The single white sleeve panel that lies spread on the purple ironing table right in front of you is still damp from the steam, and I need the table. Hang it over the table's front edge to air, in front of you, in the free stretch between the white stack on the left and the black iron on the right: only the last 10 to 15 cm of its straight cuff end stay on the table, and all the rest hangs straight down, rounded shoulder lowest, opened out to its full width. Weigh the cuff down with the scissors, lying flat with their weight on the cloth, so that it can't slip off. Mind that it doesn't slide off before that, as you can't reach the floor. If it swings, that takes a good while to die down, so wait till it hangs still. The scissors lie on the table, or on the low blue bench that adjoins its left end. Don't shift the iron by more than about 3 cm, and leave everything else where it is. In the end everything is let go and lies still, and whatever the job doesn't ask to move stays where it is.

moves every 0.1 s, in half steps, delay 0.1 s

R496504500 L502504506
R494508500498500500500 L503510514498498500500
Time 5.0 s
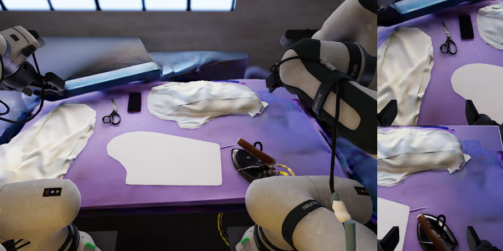C546 R577609394499588548600499504089e570562242 L397611387499588548600499504089e423561238

R486518497494502500500 L505520533494496500500
R480524496492502501500 L509528545492496499500
R470532496490502501491 L509536563490494497493
R466538495490502501491 L511542571490492497493
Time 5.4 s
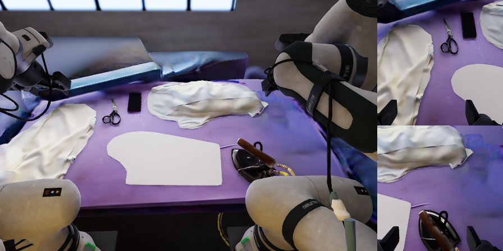C546 R575613393499590544600499503089e570560244 L398616393498590544600499507089e422553247

R462544493486502499488 L514550583486492497489
R460548495486504501495 L517554590486492497495
R458548495486504501489 L515554593486492497491
R458548495486502501494 L513554591486490497495
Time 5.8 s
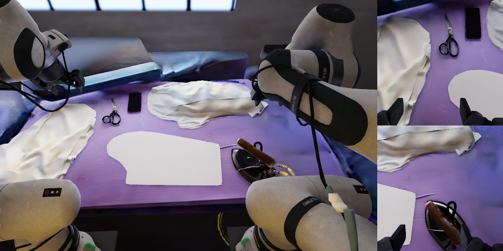C546 R567623391500594535600500501075e570556248 L401627410498594535599498513077e419539272

R458548493486504501489 L511554589484490497490
R458548495486504501494 L511554591484492499495
R458550495486502501490 L513556593486492499491
R458550495486502501494 L513554591486490499495
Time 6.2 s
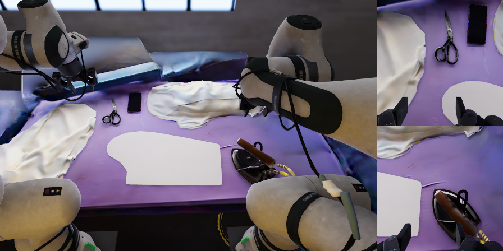C546 R557635389500597523600500499062e570549256 L404641431498597523598497521067e415534305

R458548495486504501490 L511554589484490499490
R458546495486504501494 L511554589484490499494
R458546495484504501490 L511554591484490497491
R458548495484504501494 L513556591484492497495
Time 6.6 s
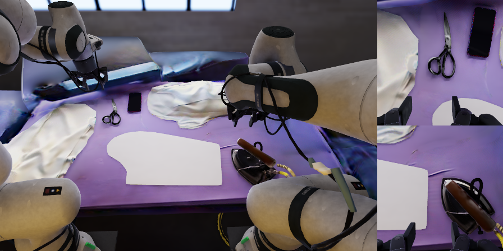C546 R550644387500599513600500497051e570544265 L406652447498599513596498527056e411539328

R460544497488502499491 L511550585486492499493
R464540497490502501495 L512546577488492499500
R472532496490502501494 L509534561490494499495
R476526498492502501500 L506526551490494499500
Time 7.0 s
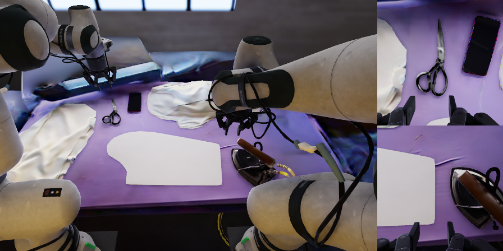C546 R542653386500600504600500495041e568538276 L409663464500600504594499533048e408551349

R482516501496502500500 L503516532494496500500
R488512499496502500500 L504512522
R494504500 L501504508
hold
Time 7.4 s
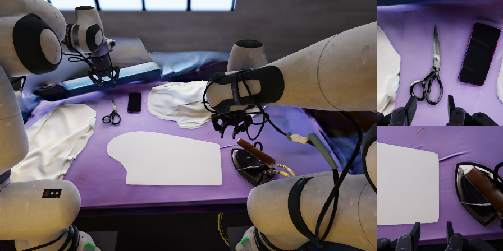C546 R540656386500600500600500494039e567537281 L410667470500600501594500535046e408558357

hold
hold
hold
hold
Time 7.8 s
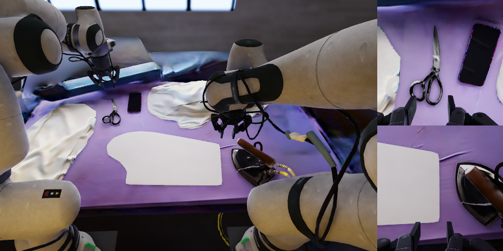C546 R539656386500600500600500494039e567536283 L410667470500600501594500535046e408558357

hold
R500510498 L500508500
R500518498 L498514502
R498542500 L498532506
R498558502 L497544510
R498582500 L497560512
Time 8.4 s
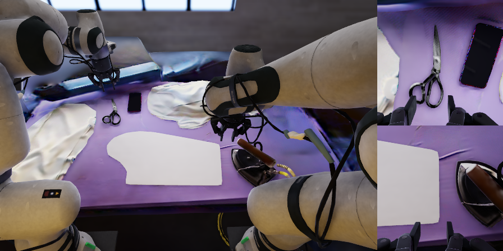C546 R539662385500600499600500494039e566536286 L409671471500600500594500535046e408560359

R498592500502498500500 L497568514
R496600500 L497574516
R498600502 L497576516
R500594504 L497572514500500500500
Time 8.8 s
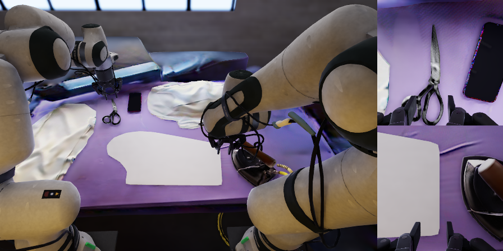C546 R539684384500600499600500495039e562534307 L408689473500600500594500535046e407568365

R500590504 L495566514
R500576502 L497556512
R500568502 L497550508
R502548504 L500536504
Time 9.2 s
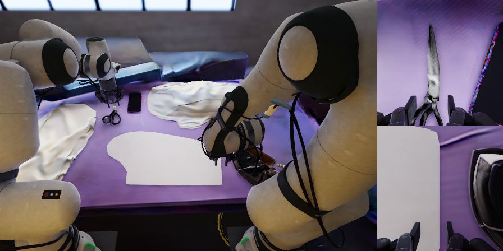C546 R539699384500600499600500495039e559537326 L408700475500600500594500535046e407576370

R500536504 L500526504
R500518504 L500514504
R498512502 L500510502
R500506502
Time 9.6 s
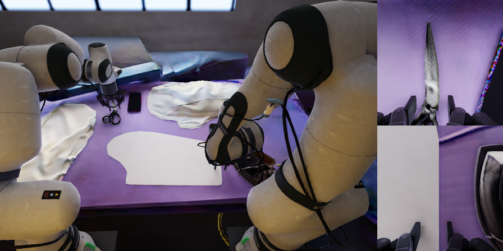C546 R539706384500600500600500495039e558540336 L408706475500600500594500535046e407579372

hold
hold
hold
hold
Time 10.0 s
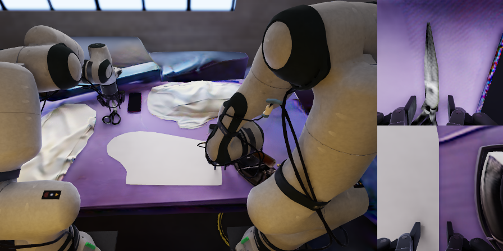C546 R539706384500600500600500495039e558540337 L408706475500600500594500535046e407579372

hold
L500502500
L500506500
L500510500
L500512500
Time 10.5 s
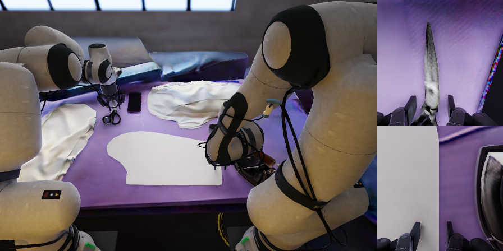C546 R539706384500600500600500495039e558540337 L408707475500600500594500535046e407580372

L500510500
L500508502
L500508502
L500512502
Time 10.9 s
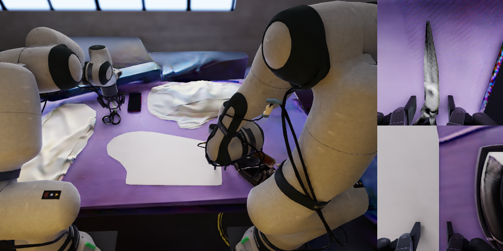C546 R539706384500600500600500495039e558540337 L408708475500600500594500535046e407580372

L500500500
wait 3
L500498500500500500479
L500498500500500500479
L500498500500500500460
L500500498500500500467
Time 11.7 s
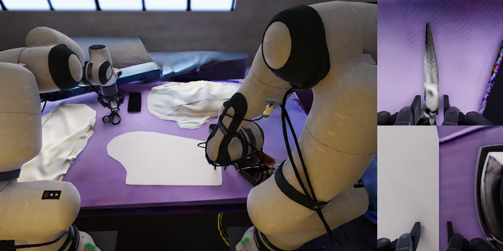C546 R539706384500600500600500495039e558540337 L408707476500600500594500535026e407580372

L500502498500500500474
L500502498500500500474
L500502498500500500474
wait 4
L500494498
L500488498
L500466498
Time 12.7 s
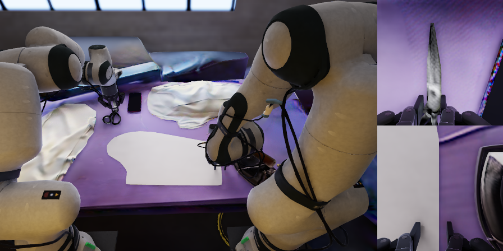C546 R539706384500600500600500495039e558540337 L408707475500600500594500535026e407579372

L500448502
L504428496
L511422491
L519422487
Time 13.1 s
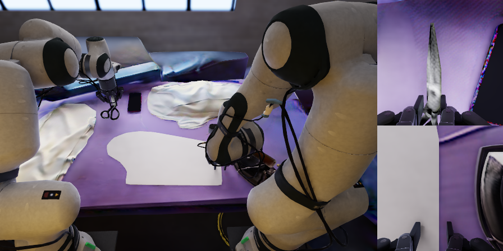C546 R539706384500600500600500495039e558540337 L408697475500600500594500535026e408574369

L523424490
L516458495
L506488498
L498504500
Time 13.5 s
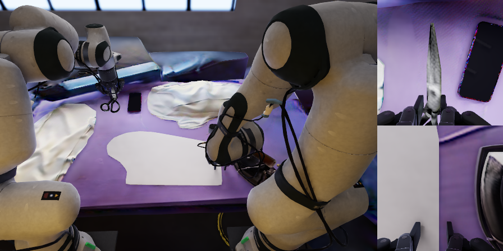C546 R539706384500600500600500495039e558540337 L411685473500600500594500535026e409567364

L498498504
L502492504
L502492502
L502496500
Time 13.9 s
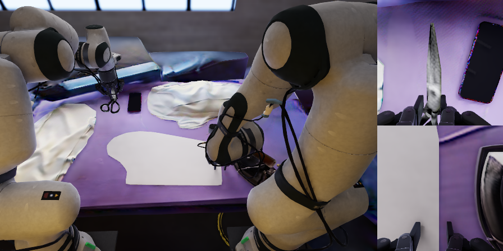C546 R539706384500600500600500495039e558541337 L411685473500600500594500535026e409567365

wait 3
R500502500
R500506500
R500510500
R500510500
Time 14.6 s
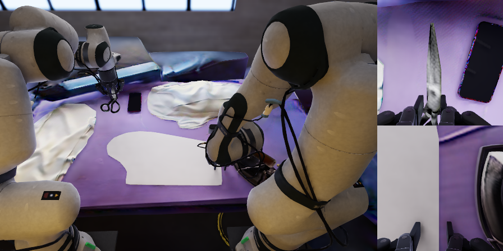C546 R539707384500600500600500495039e557541338 L411685473500600500594500535026e409567365

R500512500
R500500500
R500500500
R500498500
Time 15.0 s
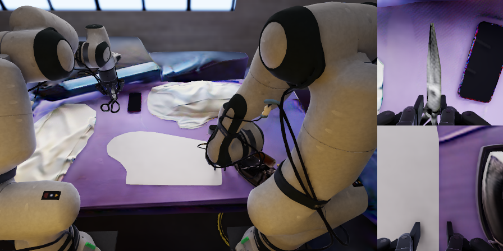C546 R539707384500600500600500495039e557541338 L411685473500600500594500535026e409567365

R500498498
R500496498
R500496498
R502496498500500500482
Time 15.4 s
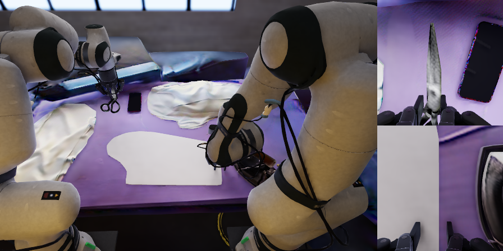C546 R538707385500600500600500495039e557541338 L411685473500600500594500535026e409567365

R502496498500500500482
R502498496500500500464
R502500494498500500473
R498502494498498500482
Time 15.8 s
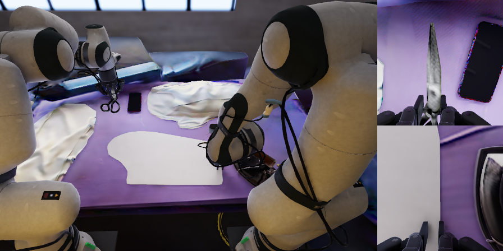C546 R539706385500600501600500495009e557541337 L411685473500600500594500535026e409567365

R498502494498500500491
R500502496500500500491
R500502496500500500491
hold
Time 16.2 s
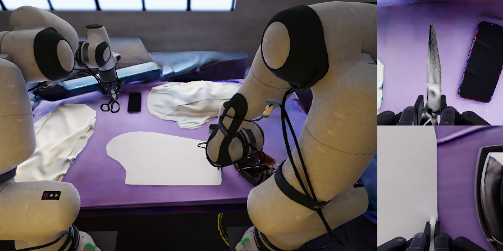C546 R539707384500600500600500495009e557541337 L411685473500600500594500535026e409567365

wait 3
R500494500
R500486500
R496468500
R494452504
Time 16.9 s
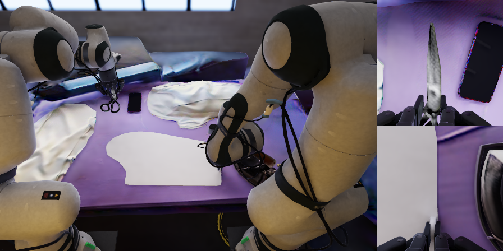C546 R538705384500600500600500495009e558539333 L411685473500600500594500535026e409567365

R490440503
R488438503
R486444503
R486450501
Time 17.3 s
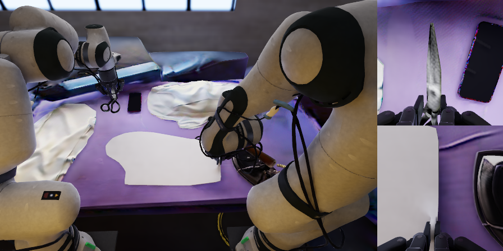C546 R536693384500600500600500495009e559535321 L411685473500600500594500535026e409567365

R492472501
R498488502
hold
R500498504
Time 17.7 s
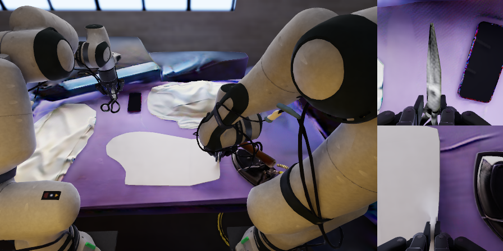C546 R535690384500600500600500495009e560534315 L411685473500600500594500535026e409567365

R500498506
R500498506
R500498504
hold
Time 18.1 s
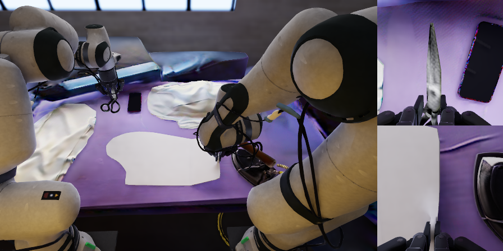C546 R535690384500600500600500495009e559534315 L411685473500600500594500535026e409567365

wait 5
R500500506500496500491 L500500496
R501500512500494500491 L501498492500498500490
R500500526500488500491 L501496482500494500490
R501500534498482500491 L502494476500494500490
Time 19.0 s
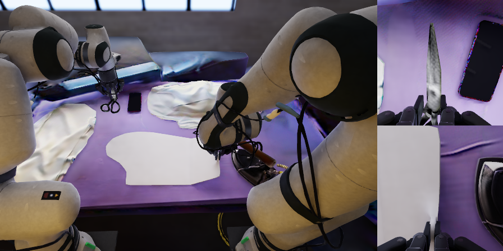C546 R534689386500600501600500499009e559535316 L411685472500600500593500536026e409566364

R500502548498476500491 L505494466500492500490
R499502558500472500491 L505492460500488500490
R497502566500468498491 L506490452502488500490
R497502568500464498491 L508488448502488500490
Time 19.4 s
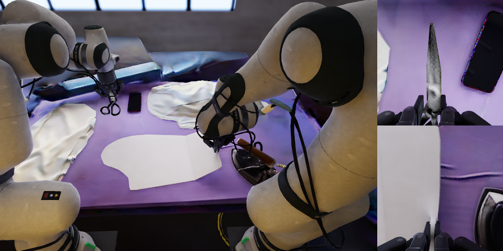C546 R534690398500600501598500521009e559536325 L412682464499600500590501544026e410559358

R497500570500464500491 L508490446502486498490
R499502566498464500491 L506490448500486498490
R499502562498464498491 L506490450500486500490
R497500562500464498491 L508488450502486500490
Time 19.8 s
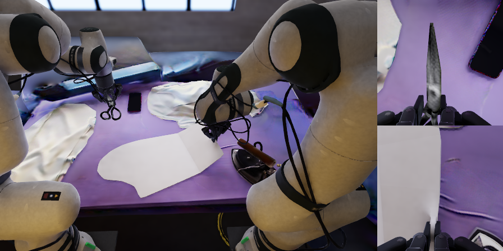C546 R533690413500600500588500548009e559540335 L414680453500600499585500553026e411552351

R498500556500464500491 L510490451502486500490
R500502554500464500491 L506492446500486500490
R498500552500462500491 L508494450500486500490
R498502550500462500491 L514494451502486500490
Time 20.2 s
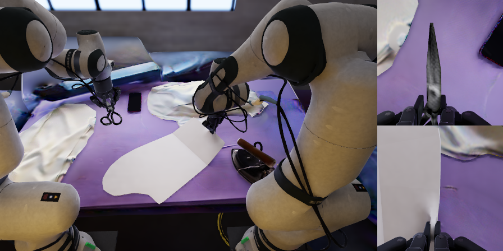C546 R532690423499600501573500568009e559543341 L415678444500600499579501561026e412547344

R491500537498464498491 L514496449502486500490
R486500531498464498491 L514498449502486500490
R473500518500464500491 L516500451502486498490
R467500511500464500491 L518500451502486498490
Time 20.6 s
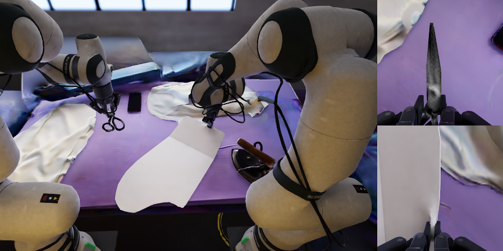C546 R528689431499600500548500588009e559546347 L419677432500600500572500570026e414542335

R456502495500464498491 L518500451500486500490
R447502486500466498491 L516498451500486500490
R446500476498470500491 L518500451502486500490
R450500472496472500491 L516500449502486500490
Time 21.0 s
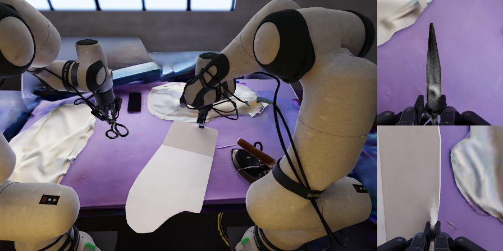C546 R519690429500600500527500596009e557547348 L422677423500600499565501576026e415539329

R452500466496476500491 L518500449502486500490
R451500464496480500491 L518498453502486498490
R455502460494484500491 L518500451502486498490
R461500459492486499491 L518500449500486498490
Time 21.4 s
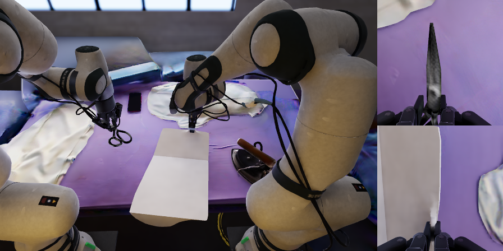C546 R507690421500600496508504600009e554547347 L426677411500600500556500583026e416536320

R461500459492488499491 L520500451500486500490
R459498459492488499491 L520500453500486500490
R463500457490490499491 L518500451502486500490
R467500457488492501491 L518500451502486498490
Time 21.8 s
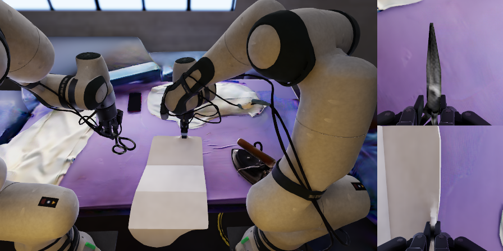C546 R498690411500599489499511599009e552546347 L429677400499600499547501588026e416534312

R477502458488492501491 L518500449502486498490
R481504456486494499491 L520500451502486498490
R491504455484496499491 L524502456502486500490
R493506457484498499491 L528502456500486500490
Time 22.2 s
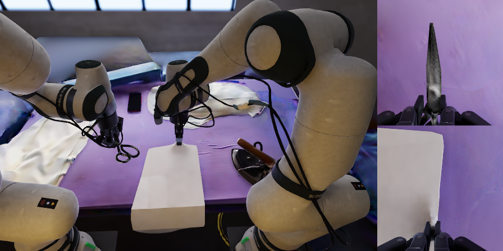C546 R494690403501598480495520598009e551547347 L432677391499600500538500592026e417534304

R501506456482500499491 L531506460500486498490
R504506454482500499491 L533508460500486498490
R503504456482500499491 L535510463502486498490
R503506456482500499491 L539510465502486500490
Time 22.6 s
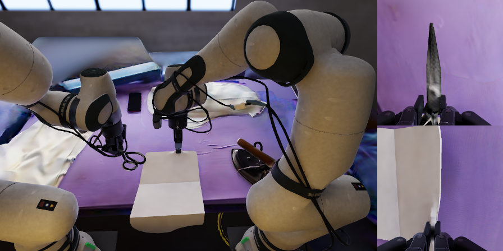C546 R494691393502595467495533594009e551548348 L439679383499600499528501596026e418533298

R502506452480500498491 L541510467502486500490
R504506454480500498491 L539510467500486498490
R505504456480500498491 L539510467500486498490
R503506456482500499491 L537512465502486498490
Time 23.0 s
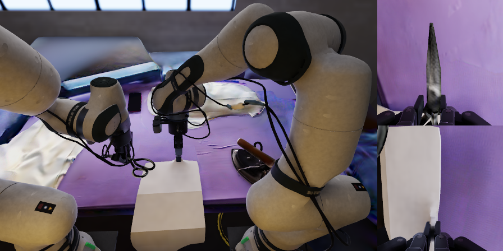C546 R495693382503588452495548588009e551549351 L447682374499600499517501599026e419534295

R503508458482500499491 L541512465502486500490
R503510460484500499491 L539512465502486498490
R502518468486500499491 L539510467500486498490
R502522474486500499491 L537510465500486498490
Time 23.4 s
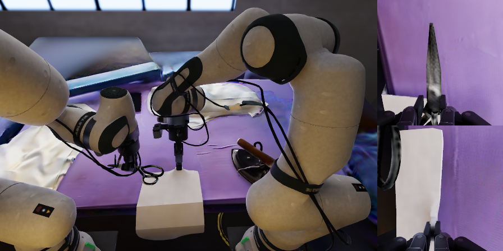C546 R495695373503581442496558581009e551552355 L455684367500600500507500600026e420534294

R501528482488500499491 L537510469500486500490
R503528490492500499491 L534510473502488500490
R504526496 L528508478502490498490
R504524500498498498491 L521508482500492498490
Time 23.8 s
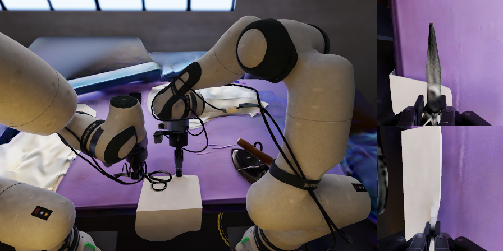C546 R496700370503577436496564577009e551557359 L462686361499600500498500600026e422534293

R502520502 L513506487
R502514502 L511504493500496500490
R504506502 L508502499
R504502502 L506500500
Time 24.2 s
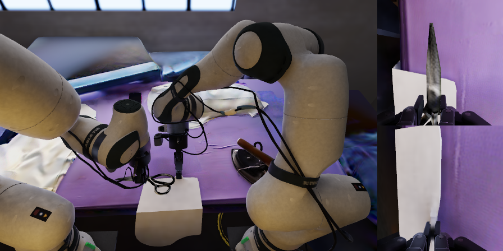C546 R495703370503576435495565576009e550559362 L464687359499600500495500600026e422534293

R504502502
R504502502
hold
hold
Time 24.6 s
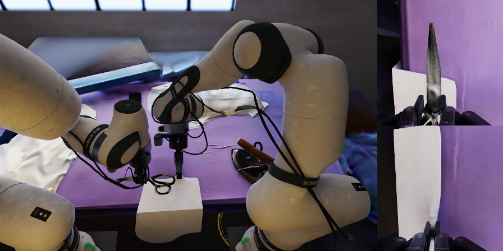C546 R496703370504577436496564576009e550559361 L464687359499600500495500600026e422534293

hold
hold
hold
hold
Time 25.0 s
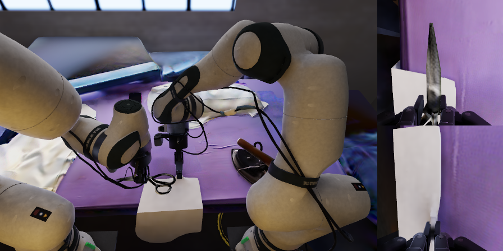C546 R496703370504577436496564577009e550559361 L464687359499600500495500600026e422534293

hold
hold
hold
hold
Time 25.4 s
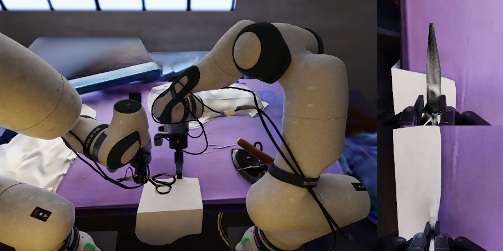C546 R496703370504577436496564577009e550559361 L464687359499600500495500600026e422534293

hold
hold
hold
hold
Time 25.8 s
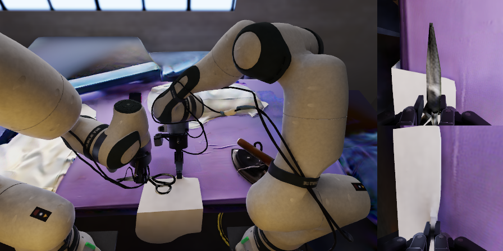C546 R496703370504577436496564577009e550559361 L464687359499600500495500600026e422534293

hold
L506506498
L514510499
L532522498
L542530501
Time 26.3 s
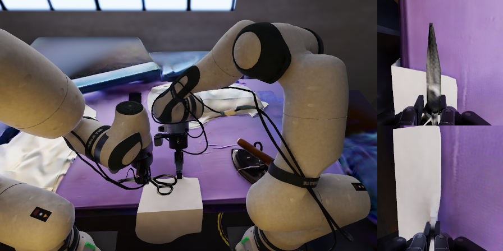C546 R496703370504577436496564577009e550559361 L466688358500600500495500600026e424534297

L550540502
L552542502
L546540502
L538536503
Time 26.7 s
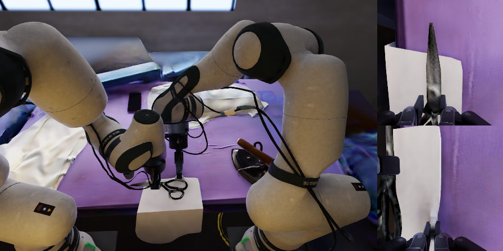C546 R496703370504577436496564577009e550559361 L477696358500600500495500600026e428536313

L522532506
L516528503
L508522501
L504516502
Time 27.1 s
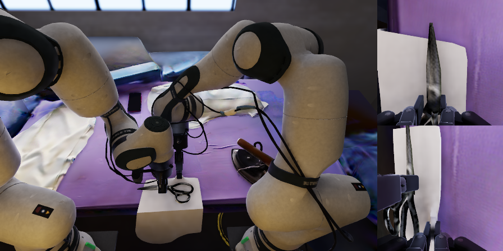C546 R496703370504577436496564577009e550559361 L482704358499600499495501600026e431540327

L502510504e520504498
L502506502e521502490
L504500496
hold
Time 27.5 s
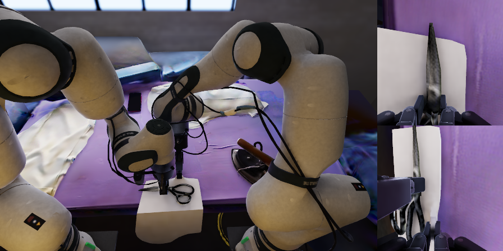C546 R496703370504577436496564577009e550559361 L483705358499600500495500600026e434542328

L494498506
L496498502
hold
hold
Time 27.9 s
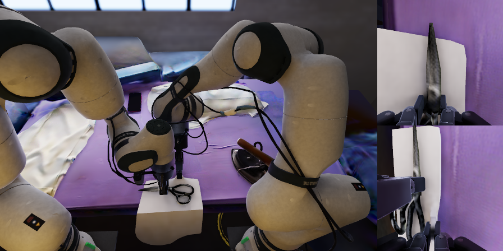C546 R496703370504577436496564577009e550559361 L482705358499600500495500600026e434542328

R500500500500500500514 L500498500500500500514
L500500500500500500510
L500500500500500500510
R500500500500500500492
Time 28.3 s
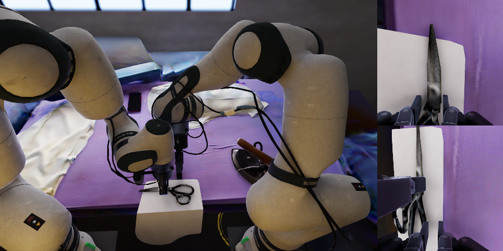C546 R496703370504577436496564577023e550559361 L482705358499600500495500600036e434541328

R500500500500500500486
R500500500500500500489
hold
hold
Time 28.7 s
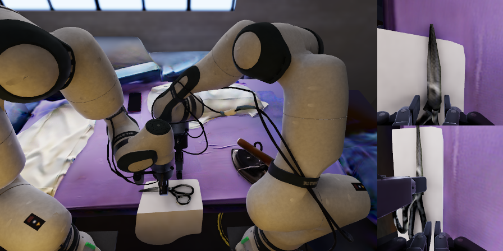C546 R496703370504577436496564577009e550559361 L482705359499600500495500600036e434541328

hold
hold
hold
hold
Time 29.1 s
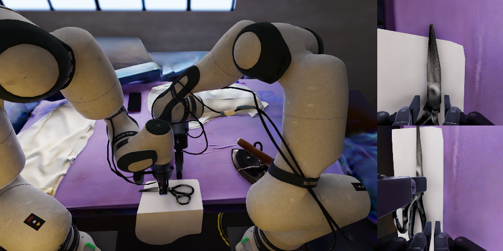C546 R496703370504577436496564577009e550559361 L482705359499600500495500600036e434541327

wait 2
R500500500500500500509 L500500498
R500500500500500500509 L500498500
R500498502500500500511 L500494500
R500494504 L500490500
R499486512500500500506 L500482498e498488470
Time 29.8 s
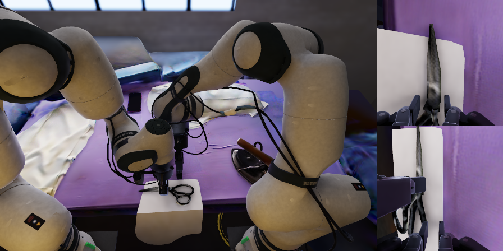C546 R496703370504577436496564577022e550558361 L482704359499600500495500600036e433540325

R499480516 L500476498e495486461
R500462530500502500509 L492454499500500500506
R499450538502502500507 L482438505500500500506
R503434544510504501520 L457428517500500500513
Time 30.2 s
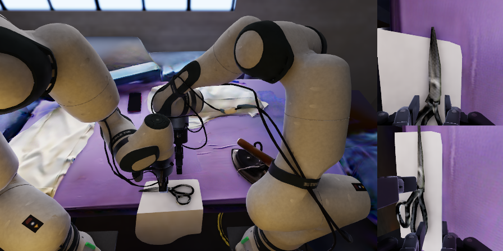C546 R496696377504578437497563578032e551555357 L480695360499600501495499600043e429537315

R503430538518506501515 L444430518498500500507
R509428533528508502531 L434436525498504500516
R510428531532508500523 L432438529498506500509
R512432529532508500536 L425442530500514500520
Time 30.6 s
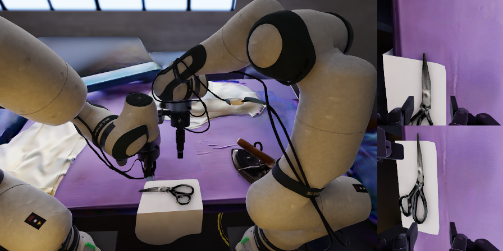C546 R497680386501589454500546589052e553545344 L467681365499600500497500600060e419534296

R510434529530508502531 L423444530500522500513
R508456521520506502528 L423448530500524500524
R507474511512504501520 L428452528498526500515
R498494506504502500511 L448466520498518500516
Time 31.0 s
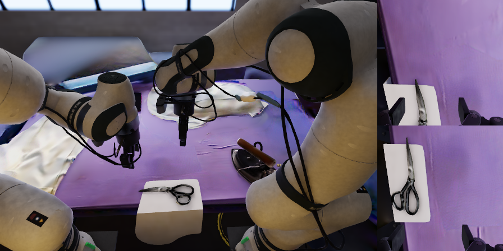C546 R499670390499595468504532595083e554538329 L453671371499600501512499599076e412535285

L467478513498512500511
L490492505500506500500
L496496502
hold
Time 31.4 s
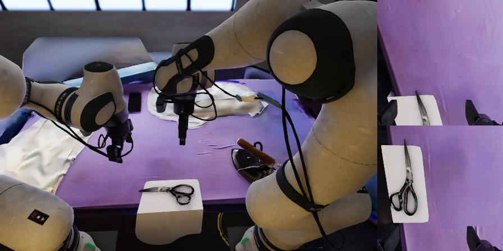C546 R499669391499595470504531595089e554538328 L447667373500600500519500598089e409535281

hold
hold
hold
hold
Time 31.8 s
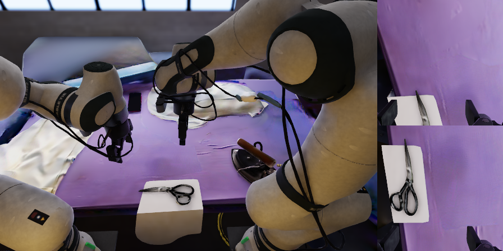C546 R499670391499595469504531595089e554538328 L447667373500600500519500598089e409535281

hold
hold
hold
hold
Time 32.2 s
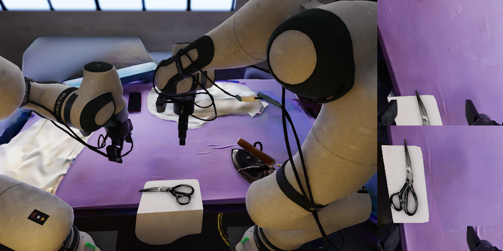C546 R499670391499595469504531595089e554538328 L447667373499600500519500598089e409536281

hold
hold
hold
hold
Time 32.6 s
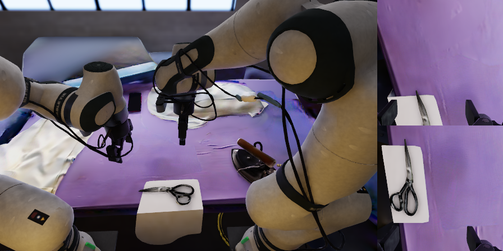C546 R499670391499595469504531595089e554538329 L447667373500600500519500598089e409536281

done
